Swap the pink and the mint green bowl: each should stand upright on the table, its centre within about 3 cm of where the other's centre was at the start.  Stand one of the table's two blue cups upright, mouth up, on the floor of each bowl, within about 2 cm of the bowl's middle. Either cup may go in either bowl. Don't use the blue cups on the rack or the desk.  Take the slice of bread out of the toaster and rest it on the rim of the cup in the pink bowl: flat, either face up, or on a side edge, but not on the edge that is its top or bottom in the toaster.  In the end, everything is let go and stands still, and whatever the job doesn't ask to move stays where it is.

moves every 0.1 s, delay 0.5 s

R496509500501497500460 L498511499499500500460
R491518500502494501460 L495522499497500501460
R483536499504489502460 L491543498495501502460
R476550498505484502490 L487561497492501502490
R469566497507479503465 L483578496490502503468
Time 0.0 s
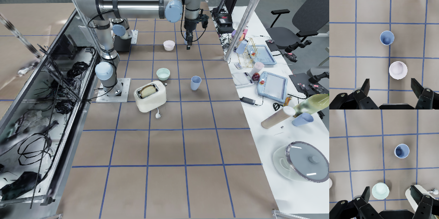C561 R537644454502600500501500400088 L522646582509600502505501400088

R463578497508476504480 L479591495488502503482
R459586497509473504495 L477599495488502503500
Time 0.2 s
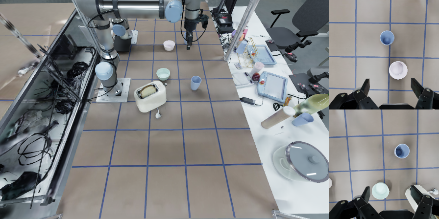C561 R537645454502600500501500400088 L522647582509600502505501400088

R457591497510472504500 L476605495487502503500
R456592497510471504500 L476604495487502504500
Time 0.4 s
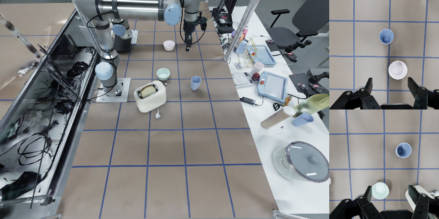C561 R535649454501600502505501400073 L521651582508600500505499400070

R455593497510471504500 L477601495487502504500
R457589497510472504500 L479589495489502503500
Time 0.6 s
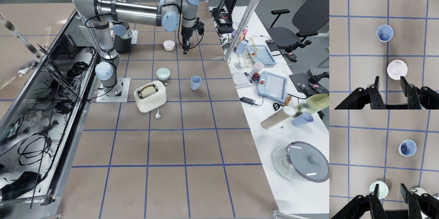C561 R532656453500600504513504401049 L519660581507600496505495400048

R459585498510474504500 L481578495490502503500
R464576498508477504500 L485561496492501502500
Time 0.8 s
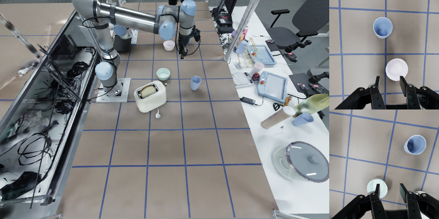C561 R527667453497600508524508403046 L517672580505599491504490401045

R468566498507480504500 L488548497494501502500
R475552498506484503500 L492531498496501501500
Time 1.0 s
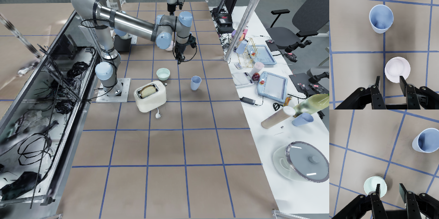C561 R522678452494599511535513407045 L514684580504599485503485401045

R481540499504488502500 L496519499
R487526499503492501500 L498510500
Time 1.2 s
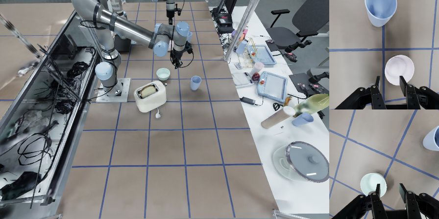C561 R517689452491599514546517413045 L512696579502598480503480402045

R493516499502495501500 L499505500
R496509499 L500502500
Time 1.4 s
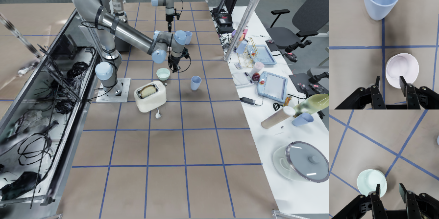C561 R512698452487598517554521419045 L510704579501597477502477403045

R498505500
R499502500
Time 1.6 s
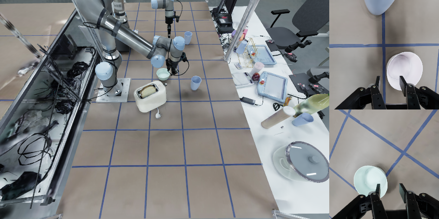C561 R509705452485597518560524423045 L509708578500597475502475403045

hold
hold
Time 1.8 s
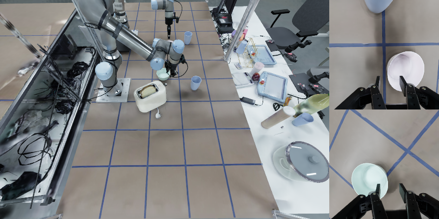C561 R507709451483597519563525426045 L508710578500597474502474403045

hold
hold
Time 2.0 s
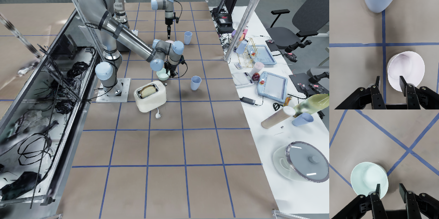C561 R507710451483597519564526427045 L508710578500597474502474403045

R498510502 L500510498
R496520505 L500520495
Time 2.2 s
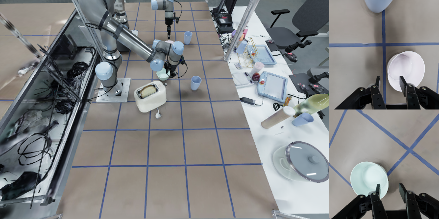C561 R507710451483597519564526428045 L508710578500597474501474403045

R495527506 L500527493500499500500
R494531508500501499500 L500530492
R494529508 L500528492
R494525507 L501525493
R496518505 L500518495
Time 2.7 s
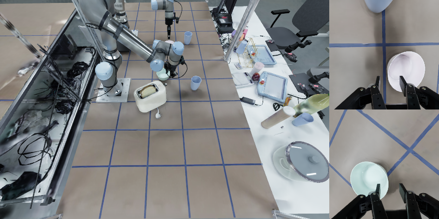C561 R507710451482597519564526428045 L508710578500597474501474403045

R497512504 L500512497
R499507503500500500460 L500507498500500500460
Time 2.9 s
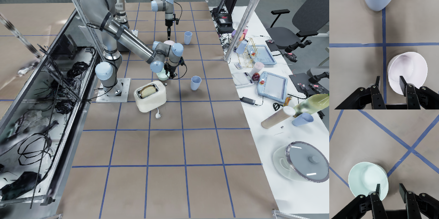C561 R506713452483597519564526428045 L508713578500597474502474403045

R499503502500500500460 L500503499500500500460
R500501501500500500460 L500502499500500500460
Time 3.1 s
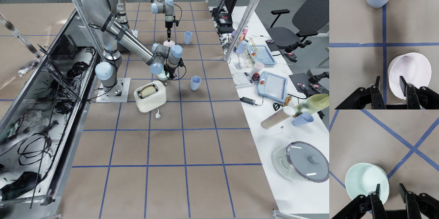C561 R505718453483597520563526427045 L508717577500597474502474403045

hold
R500500501500500500463 L500500499500500500466
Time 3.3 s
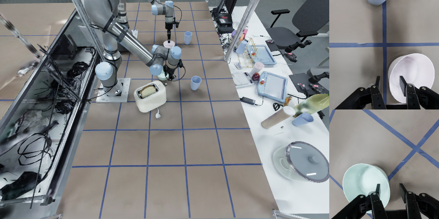C561 R505720453483597520563526427045 L509720576500597474502474403045

R500500501500500500478 L500500500500500500480
R500491501500500500493 L500490500500500500494
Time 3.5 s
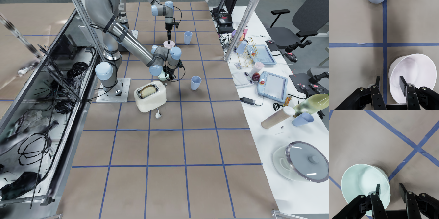C561 R504721454483597520563526427045 L509721576500597474502474403045

R500482501500500500495 L500481500500500500495
R500471500 L500470500
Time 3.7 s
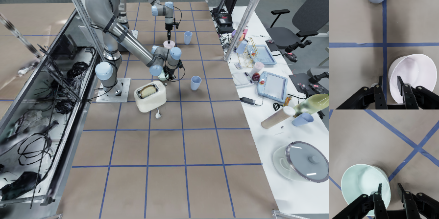C561 R504721454483597520563526427030 L509721576500597474502474403027

R501462500 L501461500
R501463500 L501463500
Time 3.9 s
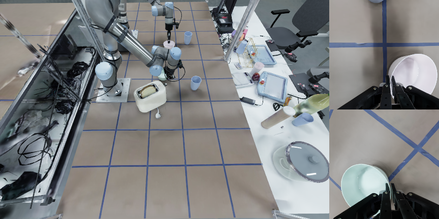C561 R504721454483597520563526427006 L509721576500597474502474403005

R501467500 L501467501
R501476500 L501476501
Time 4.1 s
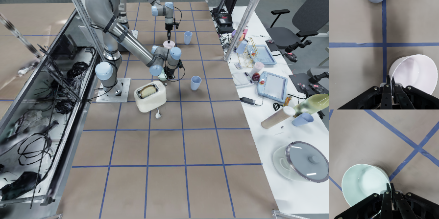C561 R504721454483597520563526427003 L508721576500597474502474404003

R501484499 L501484501
R501490499 L501490501
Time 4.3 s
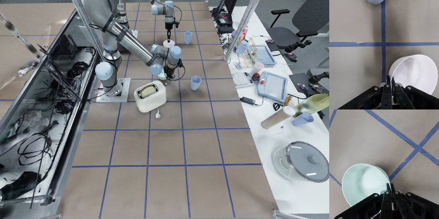C561 R504718454483597520563526427003 L508718575500597474502474404003

R501494499 L501494501
R502496499 L501496501
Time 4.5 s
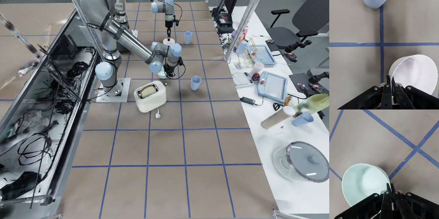C561 R504714454483597520563526427003 L508713575500597474502474404003

R502497499 L501497501
R502498499
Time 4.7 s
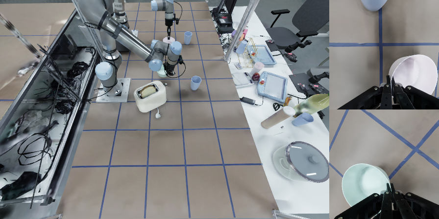C561 R504711454483597520563526427003 L508711575500597474502474404003

R501498500
hold
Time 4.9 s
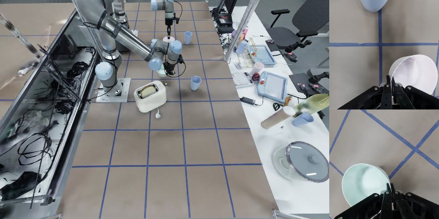C561 R504710454483597520563526427003 L508709575500597474502474404003

hold
hold
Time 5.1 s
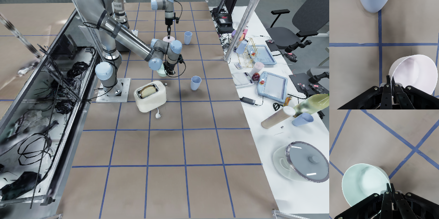C561 R504710454483597520563526427003 L508709575500597474502474404003

R500500511500502500497 L500499510
R501500523500504500497 L500496521
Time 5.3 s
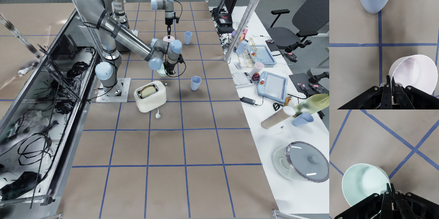C561 R504709454483597520563526427003 L508708576500597474502474404003

R502500546500508500497 L499491542
R503499566500512500497 L499487560
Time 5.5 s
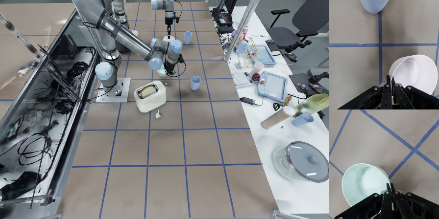C561 R504709454483597520563526427003 L508708576500597474502474403003

R504499585500516501497 L499483574
R504499598500518501497 L499481583
R504498607500520501497 L498482579
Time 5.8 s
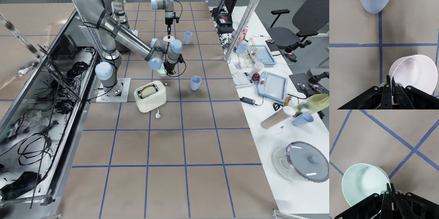C561 R504709454483597520563526427003 L509708576501597474502474403003

R504498611500520500497 L498483573
R504498614500521500497 L498486559
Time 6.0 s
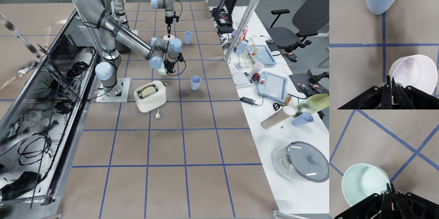C561 R505708457484597520562526426003 L509708579500597474502474403003

R504498615500521500497 L499489546
R504499616500521500497 L499493530
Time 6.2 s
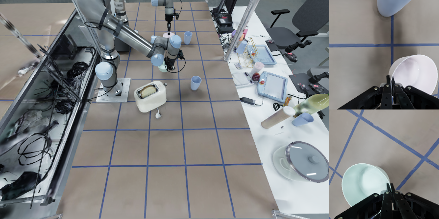C561 R505708465485597521558526422003 L508706587500597474502474403003

R503499616500521501497 L499495518
R503501616500521501497 L499497510
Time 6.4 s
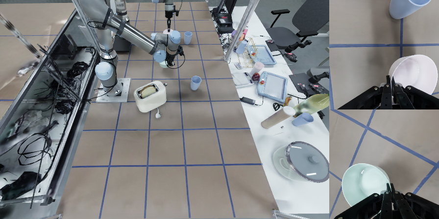C561 R506708481487597522549526417003 L508703599500597474502474403003

R503502616500521501497 L500499505
R503514606500520500497 L500499502
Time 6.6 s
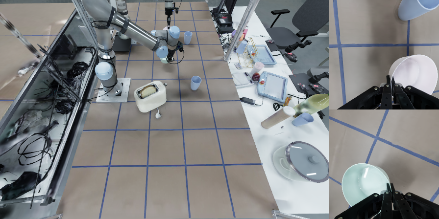C561 R506707491489597523544525414003 L508702605500597474502474403003

R502525597500519500497
R501536573500517500497
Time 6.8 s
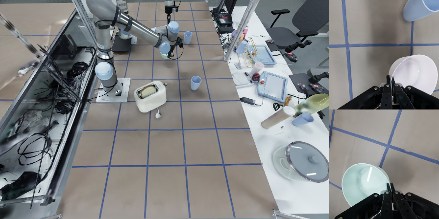C561 R507707504491597524536525410003 L508701610500597474502474403003

R500544551500514500497
R499541530500511500497
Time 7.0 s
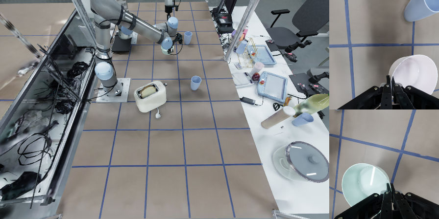C561 R508707518493597524528525407003 L508700612500597474502474403003

R499537516500508500497
R499526508500505500497
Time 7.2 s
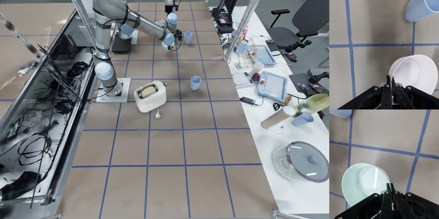C561 R508707535495597525518526405003 L508700613500597474502474403003

R498518504500503501497
R498512502
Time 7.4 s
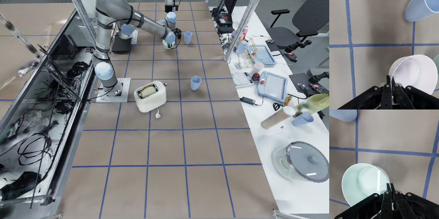C561 R509711545497597525510526404003 L508700613500597474502474404003

R498508501
R498505500
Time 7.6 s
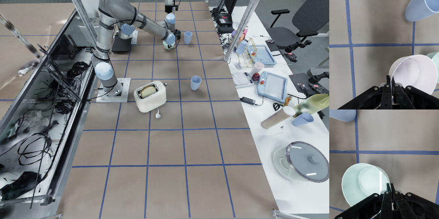C561 R509716549499597526506526404003 L508700613500597474502474404003

R498504500
R498503500
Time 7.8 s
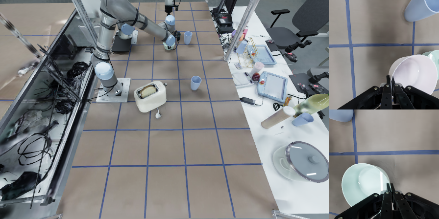C561 R509719550500597526503526403003 L508700613500597474502474404003

R499502500
hold
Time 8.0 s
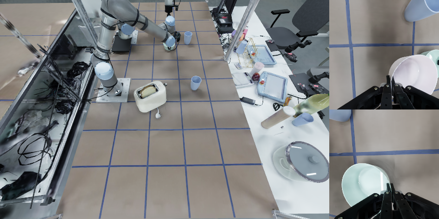C561 R509720550499597526502526403003 L508700613500597474502474404003

hold
hold
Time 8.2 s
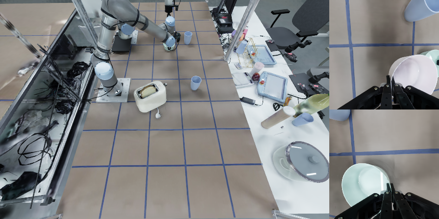C561 R509721550499597526502526403003 L508700613500597474502474404003

hold
R500499500500500500537
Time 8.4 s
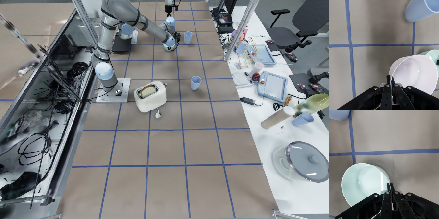C561 R509721550499597526502526403003 L508700613500597474502474404003

R500499500500500500537
R500488497500500500537
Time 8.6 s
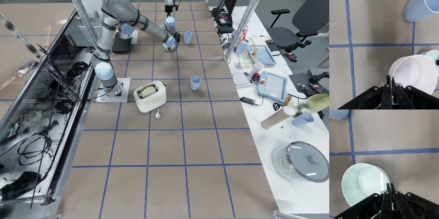C561 R508721550499597526502526403003 L508700613500597474502474404003

R500478495500500499537
R501456488500500499530 L499500488
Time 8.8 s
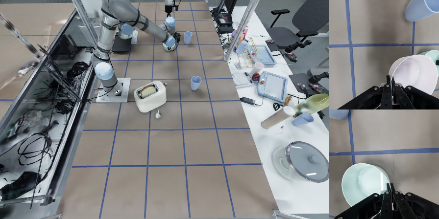C561 R508721550499597526502526403003 L508700613500597474502474404003

R502437483500500499515 L497500476
R506422469 L495501453
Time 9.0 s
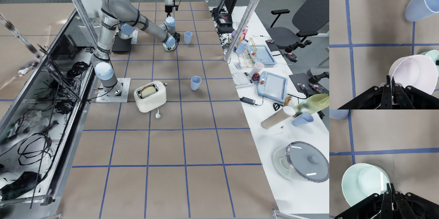C561 R508721550499597526502526403003 L508700613500597474502474403003

R510412458499500500500 L493501433
R518416442498500499500 L491501414
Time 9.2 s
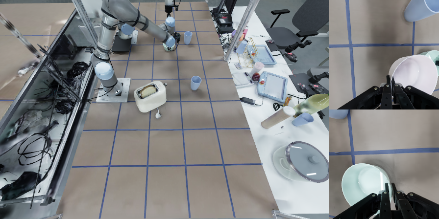C561 R508721550499597526502526403010 L508700613500597474502474403003

R525424428497500499500 L489500400
R532443414496500499500 L488500392
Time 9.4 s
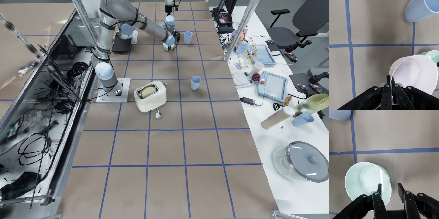C561 R508718550499597526502526403039 L508700613501597474502474403003

R538459405495500499500 L487500387
R542474399495500499500 L487500385
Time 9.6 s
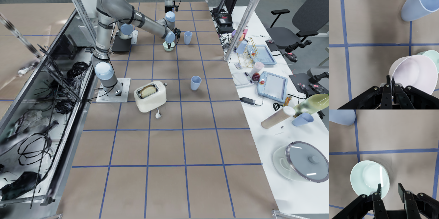C561 R508708546499597525502525403040 L508700607501597474502474403003

R545485395494500499500 L487501384
R546491393494500500500 L486502383
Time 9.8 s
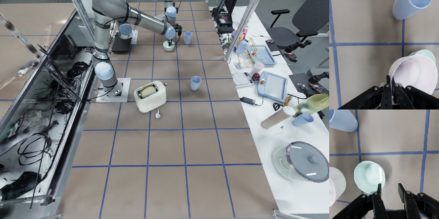C561 R510698540499597525502525403040 L507700598501597474502474403003

R546494392494501500500 L488501383
R546496392494501500500 L487501382
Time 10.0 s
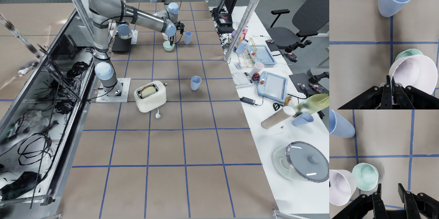C561 R514691531499597523502523403040 L506700585501597474502474403003

R547496392494501499500 L487501383
R547496392494500499500 L487501382
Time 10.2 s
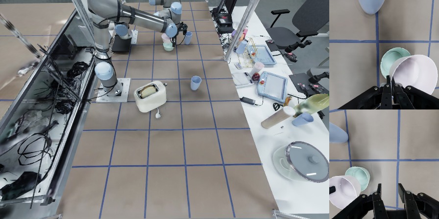C561 R517688522499598522502522402040 L505700575501597474502474403003

R547497392494500499500 L487501383
R547499392494500500500 L487501382501501500497
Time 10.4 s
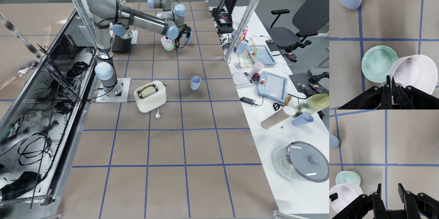C561 R524687506499598519503519402040 L503700557501597474502474403003

R547499391494500500500 L487501382
R547499391494500500500 L487507383
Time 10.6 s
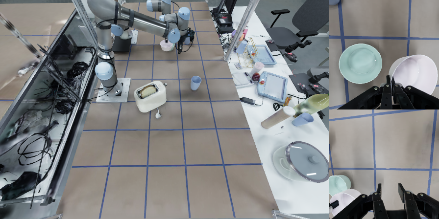C561 R528686497499599517502517401040 L502700547501597474502474403003

R547499391495500500500 L488512384
R545503395496500500500 L489531400
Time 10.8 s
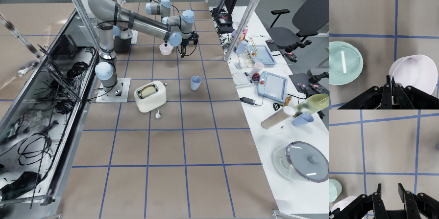C561 R536686481500599514502514401040 L501700529501597474502474403003

R543506398497500500500 L491547415
R537515412 L493556441
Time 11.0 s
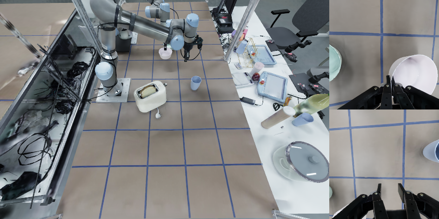C561 R541686468500599511502511401040 L500700515500597474502474403003

R531523426 L495560462
R522527448 L497551479
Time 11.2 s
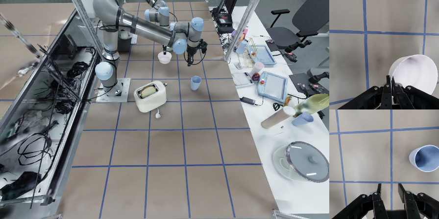C561 R547686455500600509502509400040 L498700501500597475502475403003

R514529467 L498542490
R508522481 L499528496
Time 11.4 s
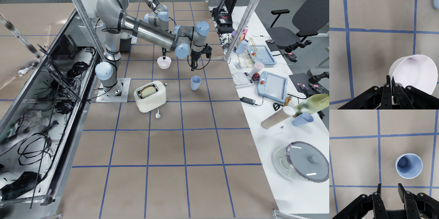C561 R553686443500600507502507400040 L497703488500597475501475403003

R505514490 L499519499
R502509494 L499511500
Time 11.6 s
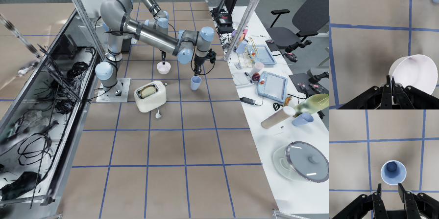C561 R558687432499600506503506400040 L496709480500597475501475403003

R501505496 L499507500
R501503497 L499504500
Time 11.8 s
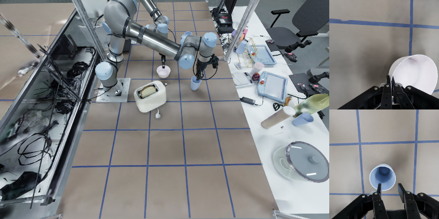C561 R560690426499600506503506400040 L496714477500597475501475403003

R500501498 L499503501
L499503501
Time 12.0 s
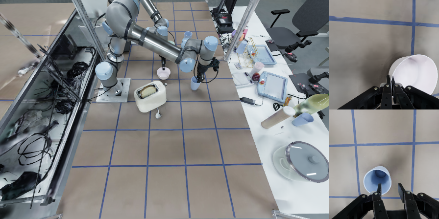C561 R562693423500600506503506400040 L496719476501597474501474403003

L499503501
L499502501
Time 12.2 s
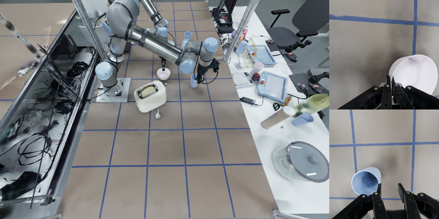C561 R562694422500600506503506400040 L496720476501597474501474403003

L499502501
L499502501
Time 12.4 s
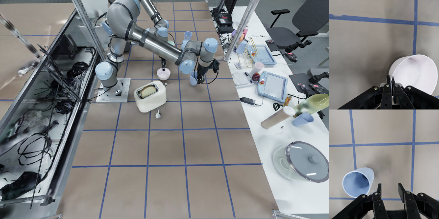C561 R562695422500600506503506400040 L496721476501597474501474403003

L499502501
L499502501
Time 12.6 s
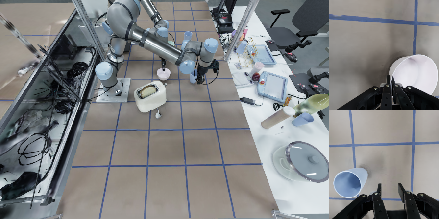C561 R562695422500600506502506400040 L496721476501597474501474403003

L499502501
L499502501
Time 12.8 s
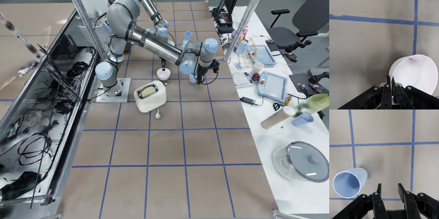C561 R562695421500600506502506400040 L496721476501597474501474403003

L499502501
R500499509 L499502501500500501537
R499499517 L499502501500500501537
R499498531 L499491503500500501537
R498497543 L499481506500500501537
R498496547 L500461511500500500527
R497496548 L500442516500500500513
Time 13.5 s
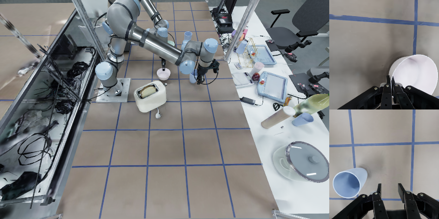C561 R562695421500600506502506400040 L496721476501597474501474403003

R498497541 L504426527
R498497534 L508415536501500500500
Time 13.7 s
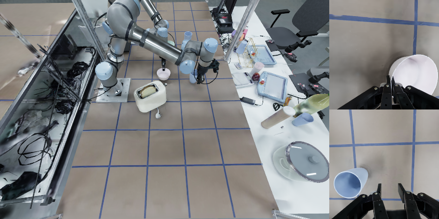C561 R562695422500600506502506400040 L496721476501597474501474403003

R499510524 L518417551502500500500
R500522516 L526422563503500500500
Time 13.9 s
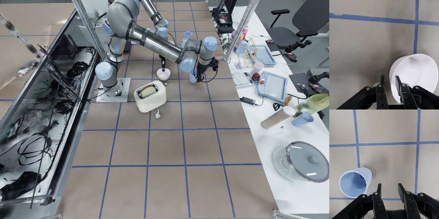C561 R562695427499600506502506400040 L496720476500597475502475403033

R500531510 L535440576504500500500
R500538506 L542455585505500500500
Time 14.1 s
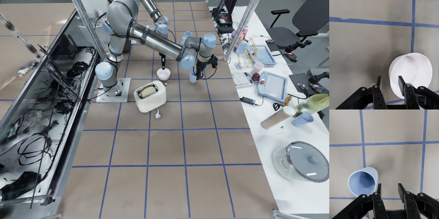C561 R561695433499600506502506400040 L496714478500597475502475403040

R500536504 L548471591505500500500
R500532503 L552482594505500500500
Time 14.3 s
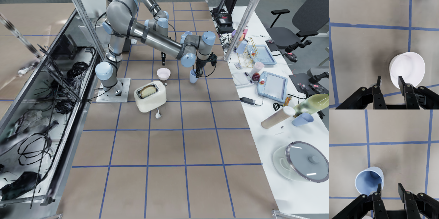C561 R561694437499600506502506400040 L496704482500597475502475403040

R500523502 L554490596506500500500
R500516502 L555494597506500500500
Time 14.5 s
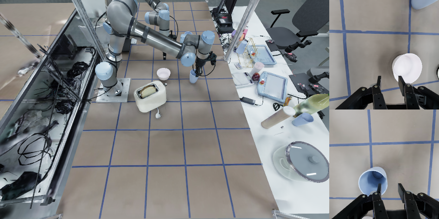C561 R561696440500600506502506400040 L499695489500597476502476403040

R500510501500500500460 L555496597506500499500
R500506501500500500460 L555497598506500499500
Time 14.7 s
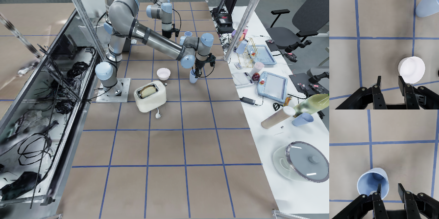C561 R561700440500600506502506400040 L504689499499598478502478402040

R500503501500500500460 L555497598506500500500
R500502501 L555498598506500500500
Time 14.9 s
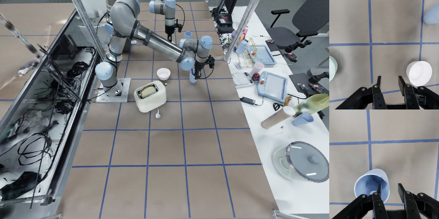C561 R561704441500600506502506400040 L510687510499598480502480402040

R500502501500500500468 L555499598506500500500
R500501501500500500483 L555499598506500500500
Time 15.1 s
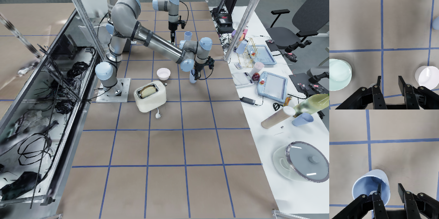C561 R561706441500600506502506400040 L517687522499598483502483402040

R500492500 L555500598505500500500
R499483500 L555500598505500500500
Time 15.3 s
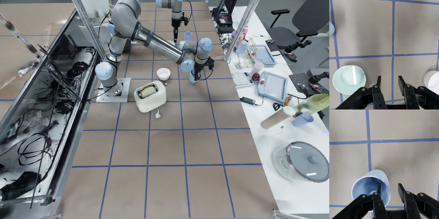C561 R561707441500600506502506400040 L522686530500599485502485401040

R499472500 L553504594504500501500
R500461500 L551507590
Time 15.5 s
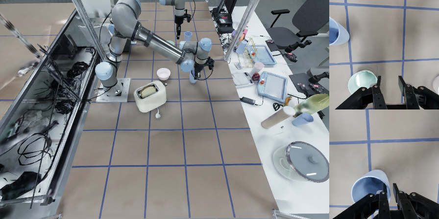C561 R561707441500600506502506400011 L530686545500599488502488401040

R501460500 L543516576
R501464500 L535523563
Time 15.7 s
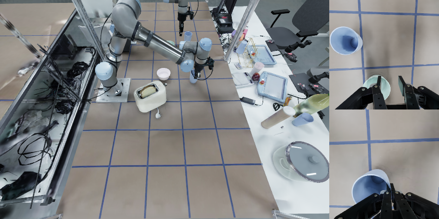C561 R561707441500600506502506400004 L536686557500600490502490401040

R501473500 L524527543
R501482499 L515528527
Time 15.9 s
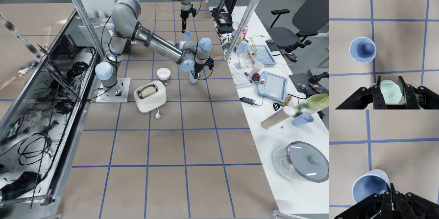C561 R561706441499600506502506400003 L543686568500600492502492400040

R501488499 L509521515
R501492499 L504513508
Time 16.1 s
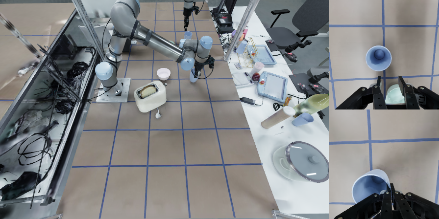C561 R561703441499600506502506400003 L549687579499600494502494400040

R501493499 L501508504
R501494499 L500504502
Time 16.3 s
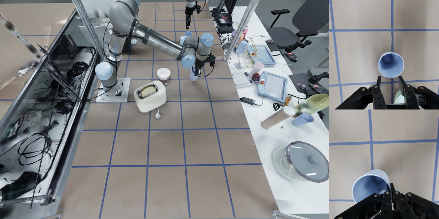C561 R561699441499600506502506400003 L553689586499600494502494400040

R501495499 L500502501
R501497499
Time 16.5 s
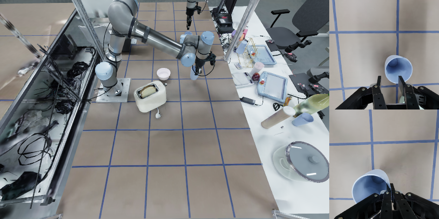C561 R561697441499600506502506400003 L556693591499600494502494400040

hold
hold
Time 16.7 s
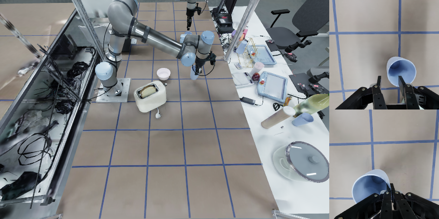C561 R561696441499600506502506400003 L556695592499600494502494400040

hold
hold
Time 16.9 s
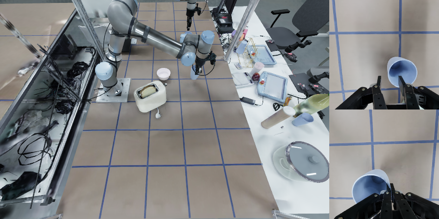C561 R561695441499600506502506400003 L556696592499600494502494400040

hold
R488499503 L500510500500500499500
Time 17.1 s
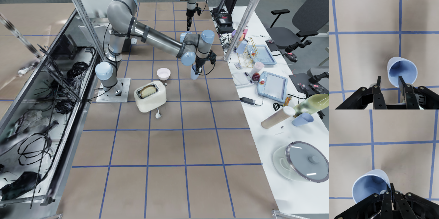C561 R561695441500600506502506400003 L556696592499600494502494400040

R477497506 L501520499
R454494511 L501527499
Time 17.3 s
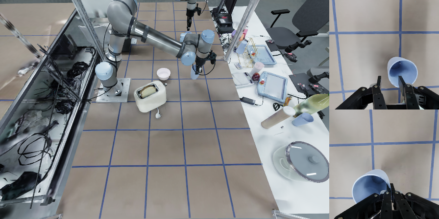C561 R561695441500600506502506400003 L556696593499600494502494400040

R435491515 L502531498
R416488520 L502529498
R403486522 L501526498
R395485524 L501519498
R390485525 L500513498
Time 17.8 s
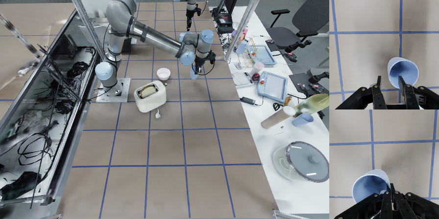C561 R559694441500600506502506400003 L556698593499600494502494400040

R391486525 L500507498499499499460
R393488524 L500504499499499499460
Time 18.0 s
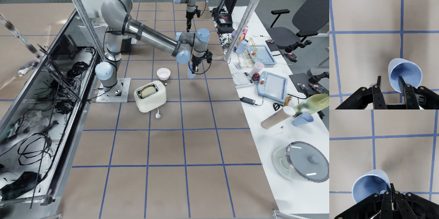C561 R552693443500600506502506400003 L557701593500600494502494400040

R405493522 L500502499500499499460
R415498519
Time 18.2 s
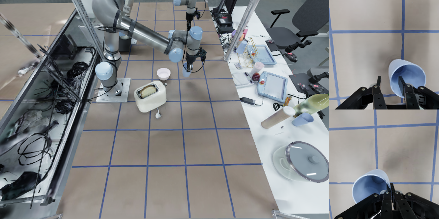C561 R541691445500600506502506400003 L557705592500600494502494400040

R437506515 L501500500500500500471
R456513510 L501499500500500500485
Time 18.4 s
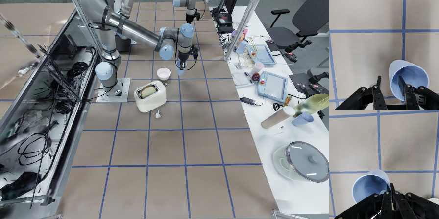C561 R528689448500600506502506400003 L557706592500600494502494400040

R473513507 L500490499
R485510504 L500481499
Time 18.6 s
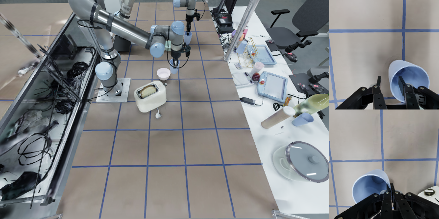C561 R518687450500600506502506400003 L557707592500600494502494400040

R492507502 L500470499
R495504502 L501461499
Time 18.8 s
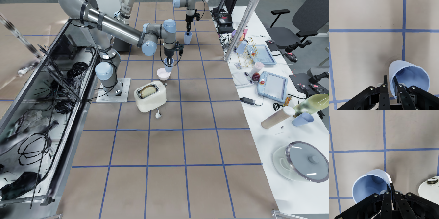C561 R505686453500600506502506400003 L557707592501600494502494400009

R497502501 L501462500
R498502501 L501466500
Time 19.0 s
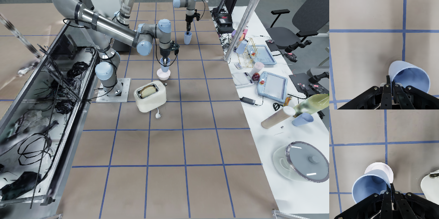C561 R499687454500600506502506400003 L557707592501600494503494400003

L501475500
L501483500
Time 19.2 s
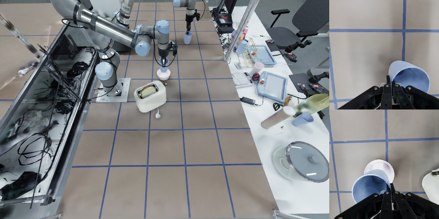C561 R497689454500600506502506400003 L557706592500600494503494400003

L501489500
L500493500
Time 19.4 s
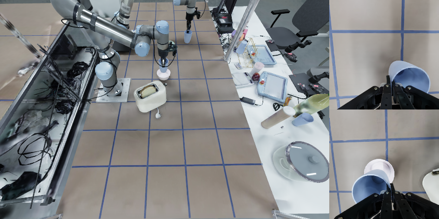C561 R496689454500600506502506400003 L557703592500600494503494400003

L500496500
L500498500
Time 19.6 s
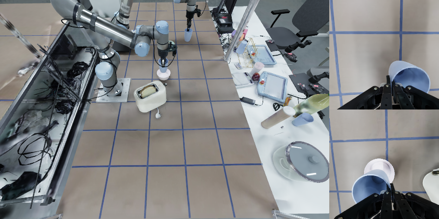C561 R496689454500600506502506400003 L557699592500600494503494400003

hold
hold
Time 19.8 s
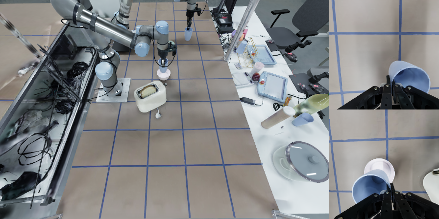C561 R496690455500600506502506400003 L557696592500600494503494400003

hold
hold
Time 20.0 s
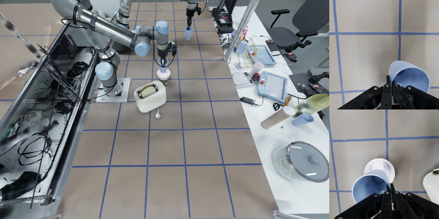C561 R496690455500600506502506400003 L557695592500600494503494400003

R501508500 L489499496
R501516500 L479497491
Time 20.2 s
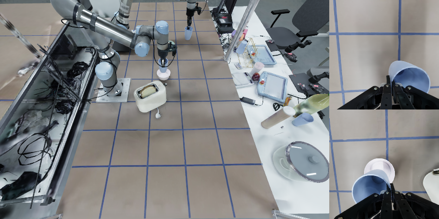C561 R496690455500600506502506400003 L557695592500600494502494400003

R502529500 L457493483
R502539500 L439489475
R501540500 L422486468
R501537500 L409483463
R501531500 L404483462
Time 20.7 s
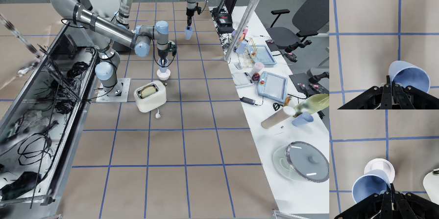C561 R496690455500600506502506400003 L556694592501600494502494400003

R500525500500501500497 L403484461
R500517500 L412490465
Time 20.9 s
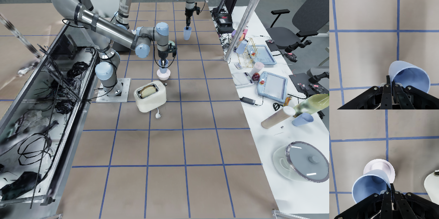C561 R496692455500600506502506400003 L554694591500600494502494400003

R500511500 L421495469500501501497
R499506500 L441504477
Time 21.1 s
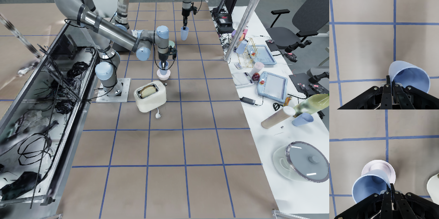C561 R497698455500600506502506400003 L544692586501600494502494400003

R499503500 L458511484
R499502500 L475511491
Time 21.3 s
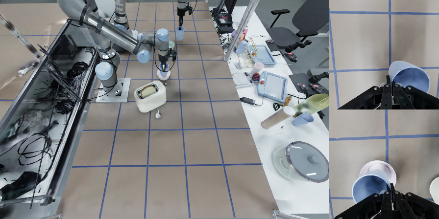C561 R497702455500600506502506400003 L532689582501600494502494400003

L486509495
L493506498
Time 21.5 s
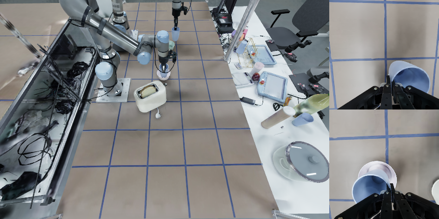C561 R497704455500600506502506400003 L522688577501600494502494400003

L496503499
L498502499
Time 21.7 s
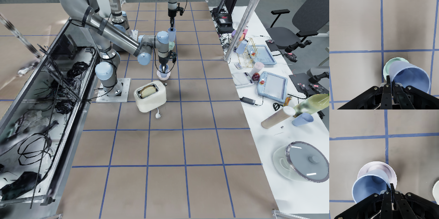C561 R497705455500600506502506400003 L515687574500600494502494400003

hold
hold
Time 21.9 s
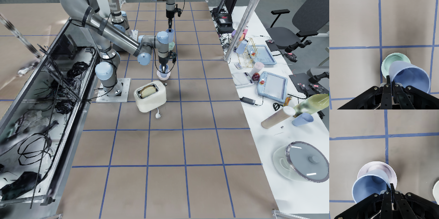C561 R497705455500600506502506400003 L511689573500600494502494400003

hold
hold
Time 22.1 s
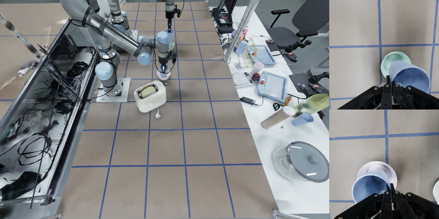C561 R497705455500600506501506400003 L509690572500600494501494400003

R500499500500500500537 L500508500
R500499500500500500537 L500517500
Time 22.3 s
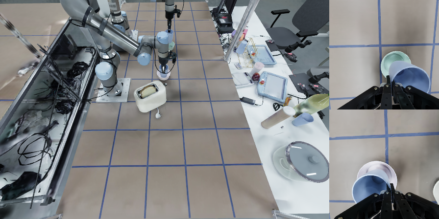C561 R497705455500600506501506400003 L509690572500600494501494400003

R500488499500500500537 L499529499
R500477499500500500537 L499540499
R501455497500499500530 L499540498
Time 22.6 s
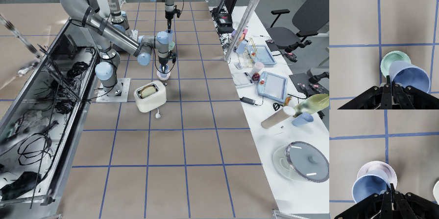C561 R497705455500600506501506400003 L509690572500600494501494400003

R502436496500498500515 L499538499
R500417491500495500500 L499531499
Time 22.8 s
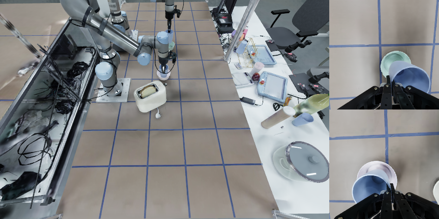C561 R497705455500600506501506400003 L509690572500600494501494400003

R498404487499491500500 L499525499500499500497
R491400472499487499510 L499517499
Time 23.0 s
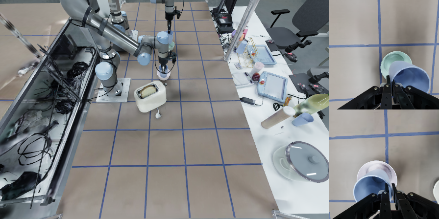C561 R496705455500600506501506400018 L509693572500600494501494400003

R485401458498483499510 L499511499
R477416438498480499510 L499507500
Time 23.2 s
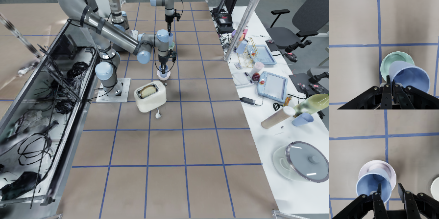C561 R496701454500600506502506400040 L509698572500600494501494400003

R470430423498478499510 L500504500
R464449411497477499506 L500502500
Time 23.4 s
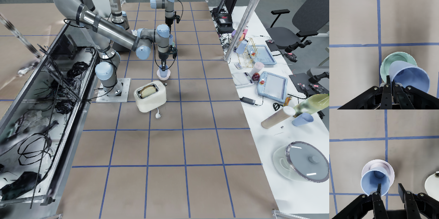C561 R497692454499600506503506400040 L508702571500600494502494400003

R461463403497476499500
R458474398497477499500
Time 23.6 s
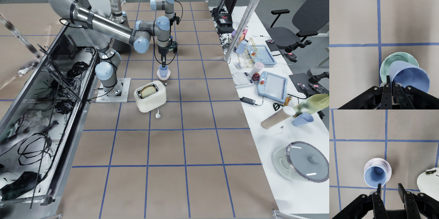C561 R496680451499600505508505400040 L508705571500600494502494400003

R457480396497478499500
R457487398498481500500
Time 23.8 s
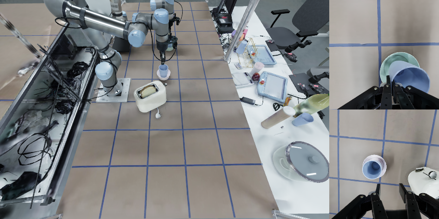C561 R494669444499600505516505401048 L508706571500600494502494400003

R458491401498483500500
R463501414499488500500
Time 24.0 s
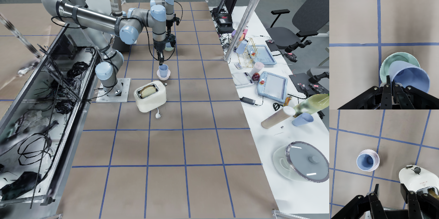C561 R490662434499600504526504403050 L508706571500600494502494400003

R468510426499492500500
R477518448500496500500
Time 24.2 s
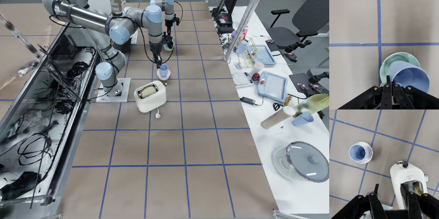C561 R486658421499600502535502406050 L508706571500600494502494400003

R485522467
R491518482
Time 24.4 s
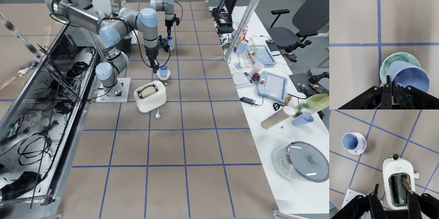C561 R481657409499600501543501410050 L508706571500600494502494400003

R496513491
R498508496
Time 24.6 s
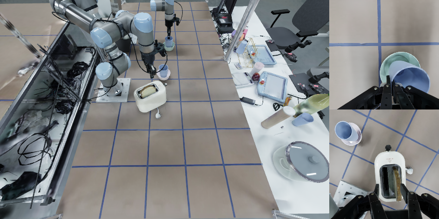C561 R477656398499600501548501412050 L508706571500600494502494400003

R500504498
R500503499
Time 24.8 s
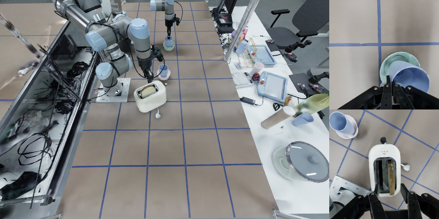C561 R473658390499600500550501413050 L508706571500600494502494400003

hold
hold
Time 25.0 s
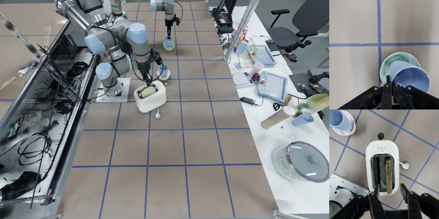C561 R472660388499600500550501413050 L508706571500600494502494400003

hold
R503511500500499499500 L500500500500500500537
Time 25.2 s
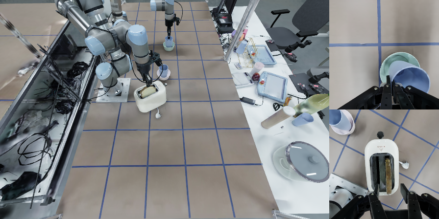C561 R472662387499600500550501413050 L508706571500600494502494400003

R505521501499498499500 L500500500500500500537
R505529501 L500490501500500500537
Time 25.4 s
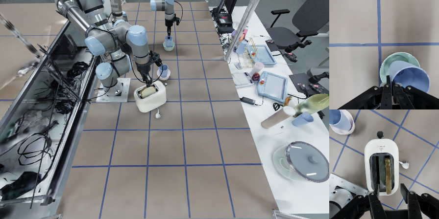C561 R472662387499600500550501413050 L508706571500600494502494400003

R504533501 L500479501500500500537
R503531501 L499457503500500500527
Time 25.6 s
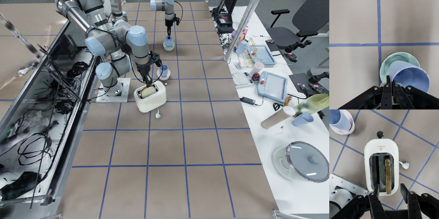C561 R472662387499600500550501413050 L508706571500600494502494400003

R501528501 L500439504500500500513
R500520501 L499425512500500500540
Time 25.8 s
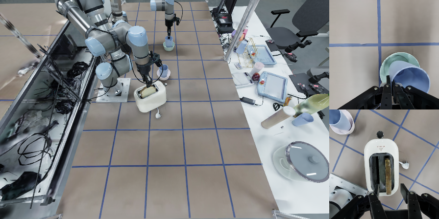C561 R472663387500600500550501414050 L508706571500600494502494400003

R500513501 L499416519500500500540
R500507501500499500460 L499423528500500500540
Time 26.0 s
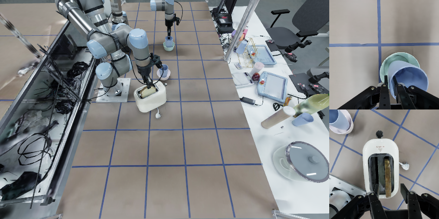C561 R472665387500600500551500414050 L508706571500600494502494400013

R500503500500499500460 L499432534500500500540
R500501500500500500460 L498448532500500500537
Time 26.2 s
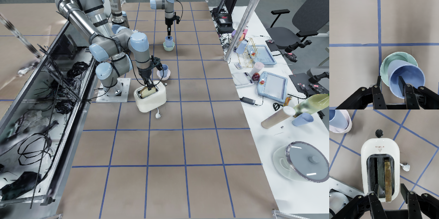C561 R473670387500600500551500414050 L508701571500600494502494400040

L499461529500500500523
R500500500500500500460 L499475520500500500508
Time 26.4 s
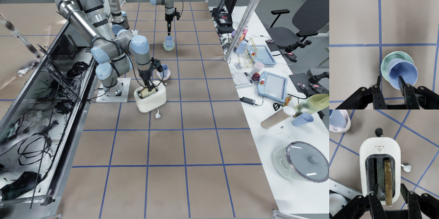C561 R473673387500600500551500414050 L508693572500600494502494400040

R500500500500500500473 L499485513500500500507
R500491500500500500487 L499492507
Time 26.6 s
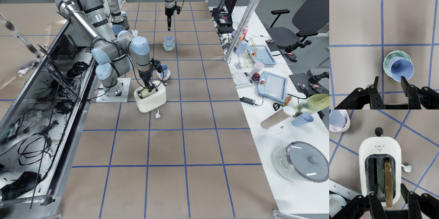C561 R473674387500600500552500414050 L508683575500600494502494400057

R500481500500500500489 L499496503
R500466500500500500489 L500498502
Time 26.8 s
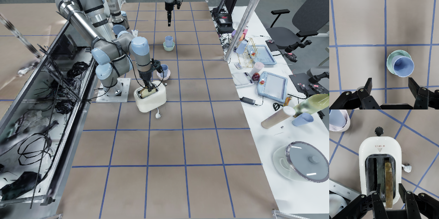C561 R473674387500600500552500415035 L508676580500600494502494400079

R500454500500500500489
R500446500
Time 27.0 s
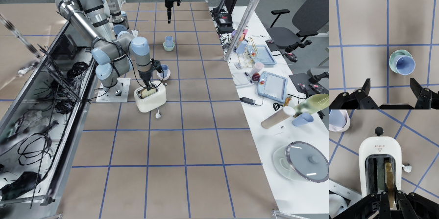C561 R473674387500600500552500414012 L508673582500600494502494400086

R500443500
R500449500
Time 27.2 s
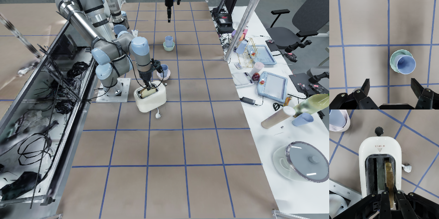C561 R473674387500600500552500414011 L508671583500600494502494400087

R500457500
R500470500
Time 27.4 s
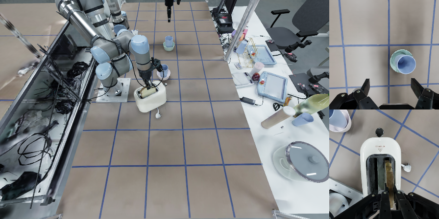C561 R473671387500600500552500414011 L508671584500600494502494400087

R500481500
R500489500
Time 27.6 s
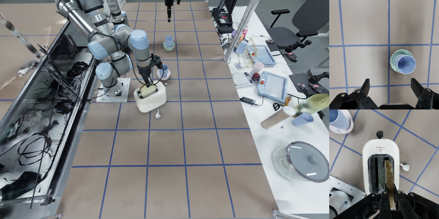C561 R473665387500600500552500414011 L508671584500600494502494400087

R500493500
R500496500
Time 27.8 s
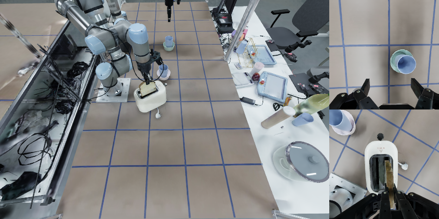C561 R473659387500600500552500415011 L508671584500600494502494400087

hold
hold
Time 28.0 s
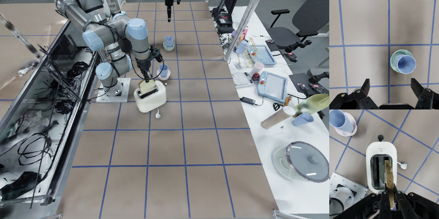C561 R473655387500600500552500415011 L508671584500600494502494400087

hold
R500502500
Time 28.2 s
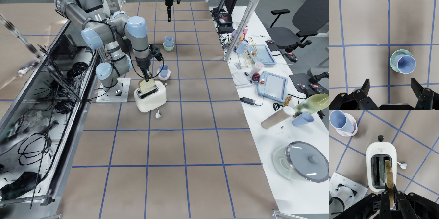C561 R473653387500600500552500415011 L508671584500600494502494400087

R500502500
R500502500
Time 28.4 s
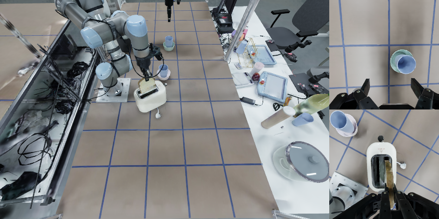C561 R473652387500600500552500415011 L508671584500600494502494400087

R499502500
hold
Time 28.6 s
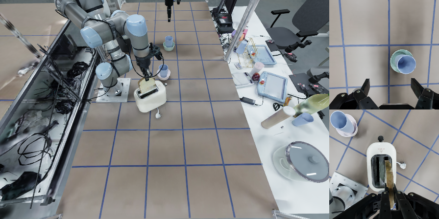C561 R473652387500600500552500414011 L508671584500600494502494400087

hold
R505498511503499502490
R511496522505499504490
R521494543513498510490
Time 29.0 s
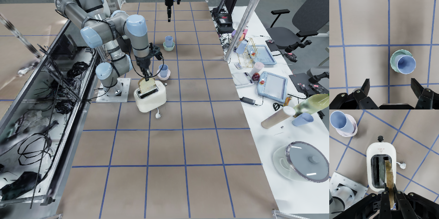C561 R473652387500600500552500414011 L508671584500600494502494400087

R530491561520496516490
R536492574528495522490
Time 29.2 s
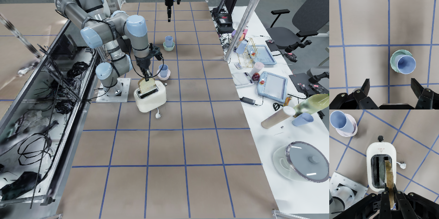C561 R473652387500600500552500414011 L508671584500600494502494400087

R539493583533494527490
R540498584537493530490
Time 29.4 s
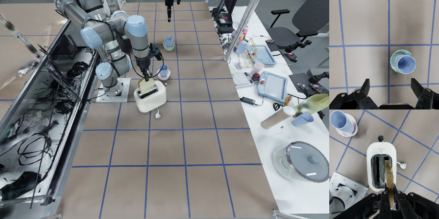C561 R473653388500600501552501415011 L508671584500600494502494400087

R539501584538493531490
R538507581539493532490
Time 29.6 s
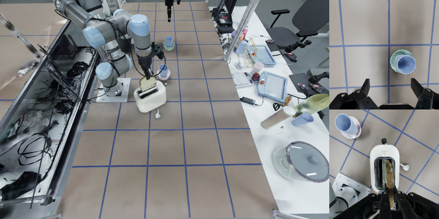C561 R475652392497600505552506415011 L508671584500600494502494400087

R537512578540493532490
R536519576540493532490
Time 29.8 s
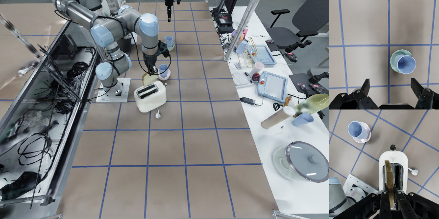C561 R479651400488598515553519418011 L508671584500600494502494400087

R536525574540493532490
R535535572540493533490
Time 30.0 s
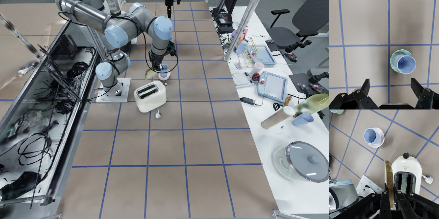C561 R484651411476593529552538423011 L508671584500600494502494400087

R535543570540493533490
R532557564538493531490
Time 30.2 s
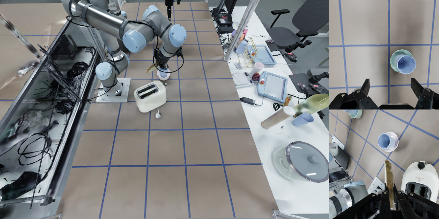C561 R487651418466585540549552430011 L508671584500600494502494400087

R529569557536494529490
R522572543528495523490
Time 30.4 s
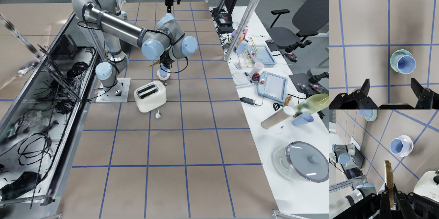C561 R492653427454572552543569442011 L508671584500600494502494400087

R515573530521497517490
R509562518513498511490
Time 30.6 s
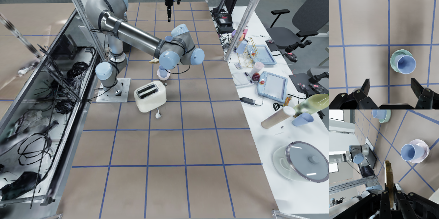C561 R497657438441551563532586460011 L508671584500600494502494400087

R504550510507499506490
R502534505504499503490
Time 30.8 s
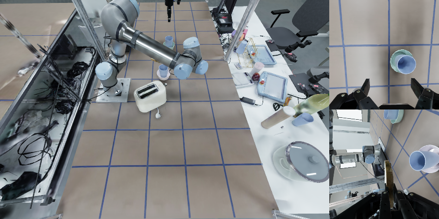C561 R501664446434532568521595475011 L508671584500600494502494400087

R501521503
R500512502
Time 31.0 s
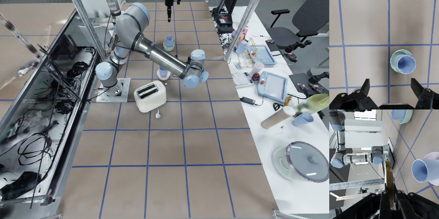C561 R504672452429516569511599488011 L508671584500600494502494400087

R500506501
R500503501
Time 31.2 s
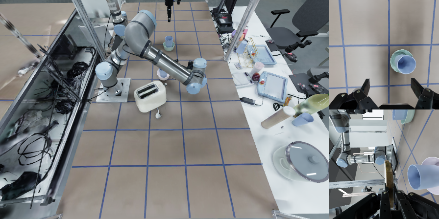C561 R505679454428509569506600494011 L508671584500600494502494400087

hold
hold
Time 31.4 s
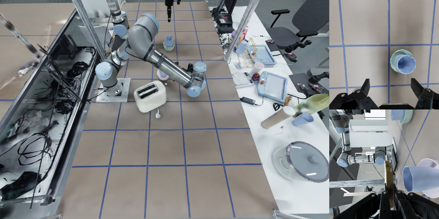C561 R505685455428505569504600496011 L508671584500600494502494400087

hold
hold
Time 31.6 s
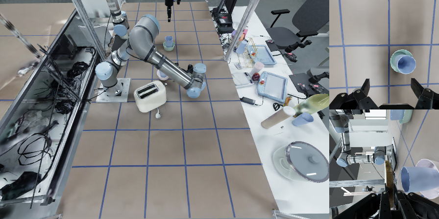C561 R505686455428505569504600497011 L508671584500600494502494400087

hold
R499507500
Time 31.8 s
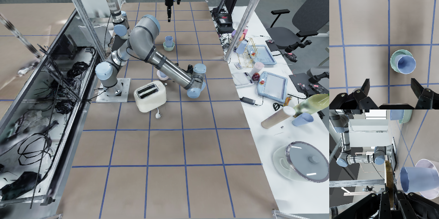C561 R505687455428504569504600497011 L508671584500600494502494400087

R498515501
R498521502
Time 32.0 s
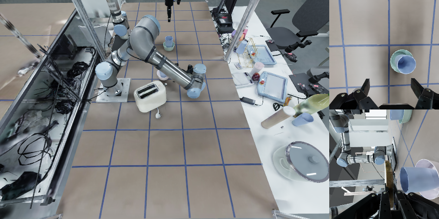C561 R505687456428504569503600497011 L508671584500600494502494400087

R497525502499501501490
R497523502
R497521502
R498515502
R499510501
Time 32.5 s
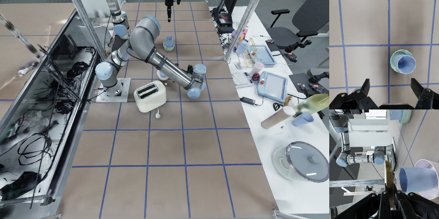C561 R505689456428504569504600497011 L508671584500600494502494400087

R499506500
R500503500
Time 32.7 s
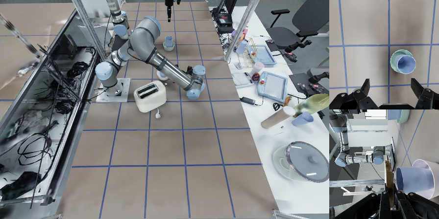C561 R505691456428504569503600497011 L508671584500600494502494400087

R500502500
R500501500500500500534
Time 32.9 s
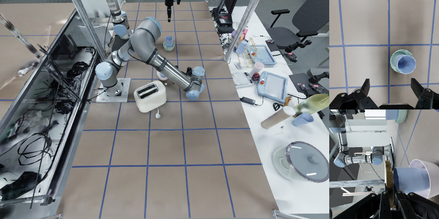C561 R504694456428505569503600497011 L508671584500600494502494400087

R500501500500500500534
R500500500500500500534
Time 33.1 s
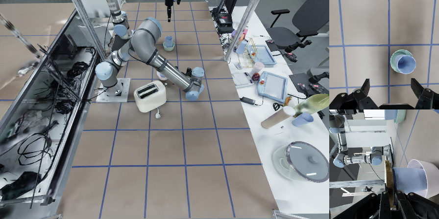C561 R504695456428505569503600497011 L508671584500600494502494400087

R500500500500500500534
R508500492500500500530
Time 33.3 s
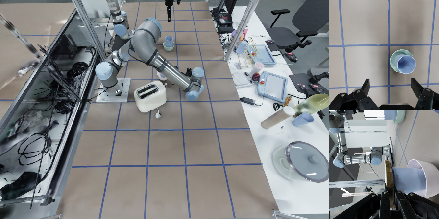C561 R504696456428505569503600496011 L508671584500600494502494400087

R516500484500500500515
R530495470500500500540
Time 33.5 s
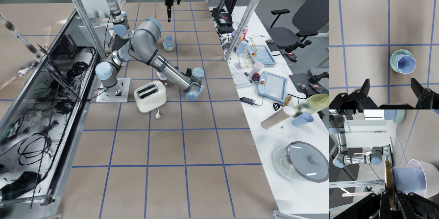C561 R504696456428505569503600496011 L508671584500600494502494400087

R542490458500500500540
R542476458500500500540
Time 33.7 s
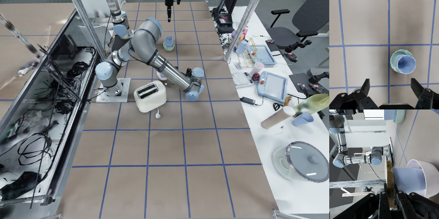C561 R504696456428505569503600496016 L508671584500600494502494400087

R538464461500500500540
R528461471500500500534
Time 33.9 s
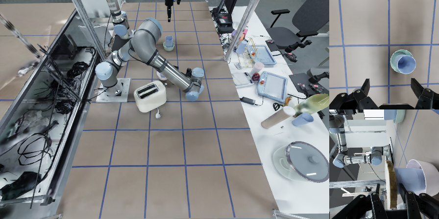C561 R504696456428504569503600496045 L508671584500600494502494400087

R520463479500500499519
R512473487500500499505
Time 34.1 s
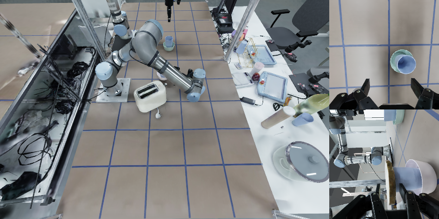C561 R508696453428504569503600496045 L508671584500600494502494400087

R507482492
R503490495
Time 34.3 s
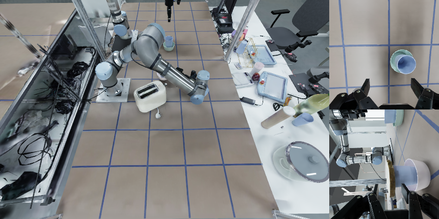C561 R513694448428504569503600496061 L508671584500600494502494400087

R502494497
R501496498
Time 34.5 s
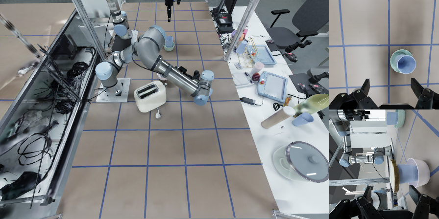C561 R517689444428504570502600496084 L508671584500600494502494400087

R501497499
R500497499
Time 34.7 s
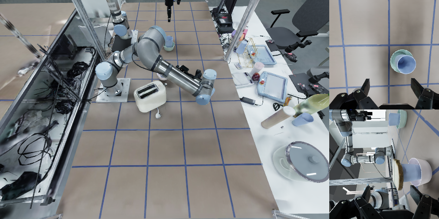C561 R519686443428504570503600496086 L508671584500600494502494400087

hold
hold
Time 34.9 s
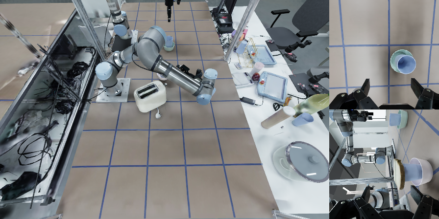C561 R519684442428504570503600496087 L508671584500600494502494400087

hold
hold
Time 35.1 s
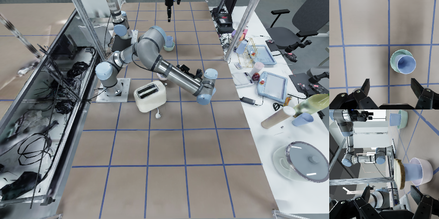C561 R519684442428505570503600496087 L508671584500600494502494400087

hold
hold
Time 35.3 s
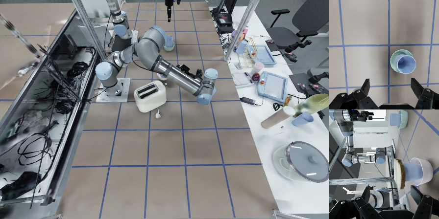C561 R520684442428505570503600496087 L508671584500600494502494400087

hold
hold
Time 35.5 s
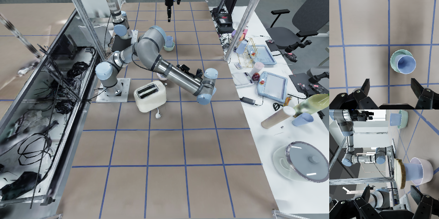C561 R519683441428505569503600496087 L508671584500600494502494400087

hold
hold
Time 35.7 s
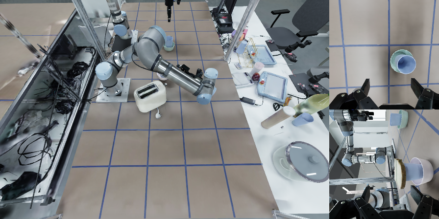C561 R519683441428505569503600496087 L508671584500600494502494400087

hold
hold
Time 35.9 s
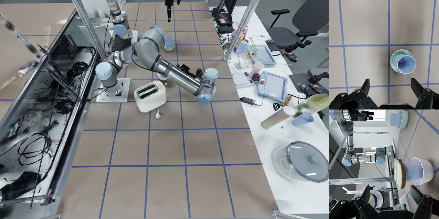C561 R519683441428505569503600496087 L508671584500600494502494400087

hold
hold
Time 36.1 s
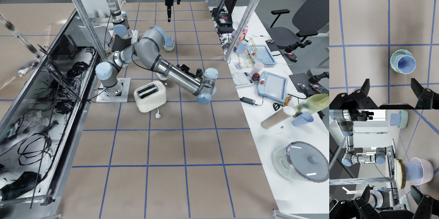C561 R519683441428505569503600496087 L508671584500600494502494400087

hold
hold
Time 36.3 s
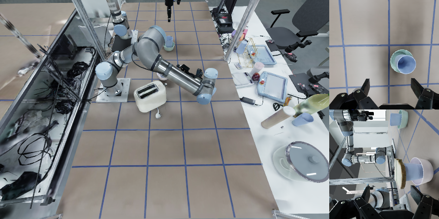C561 R519683441428505569503600496087 L508671584500600494502494400087

hold
hold
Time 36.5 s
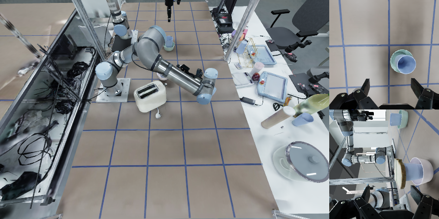C561 R519683441428505569503600496087 L508671584500600494502494400087

done
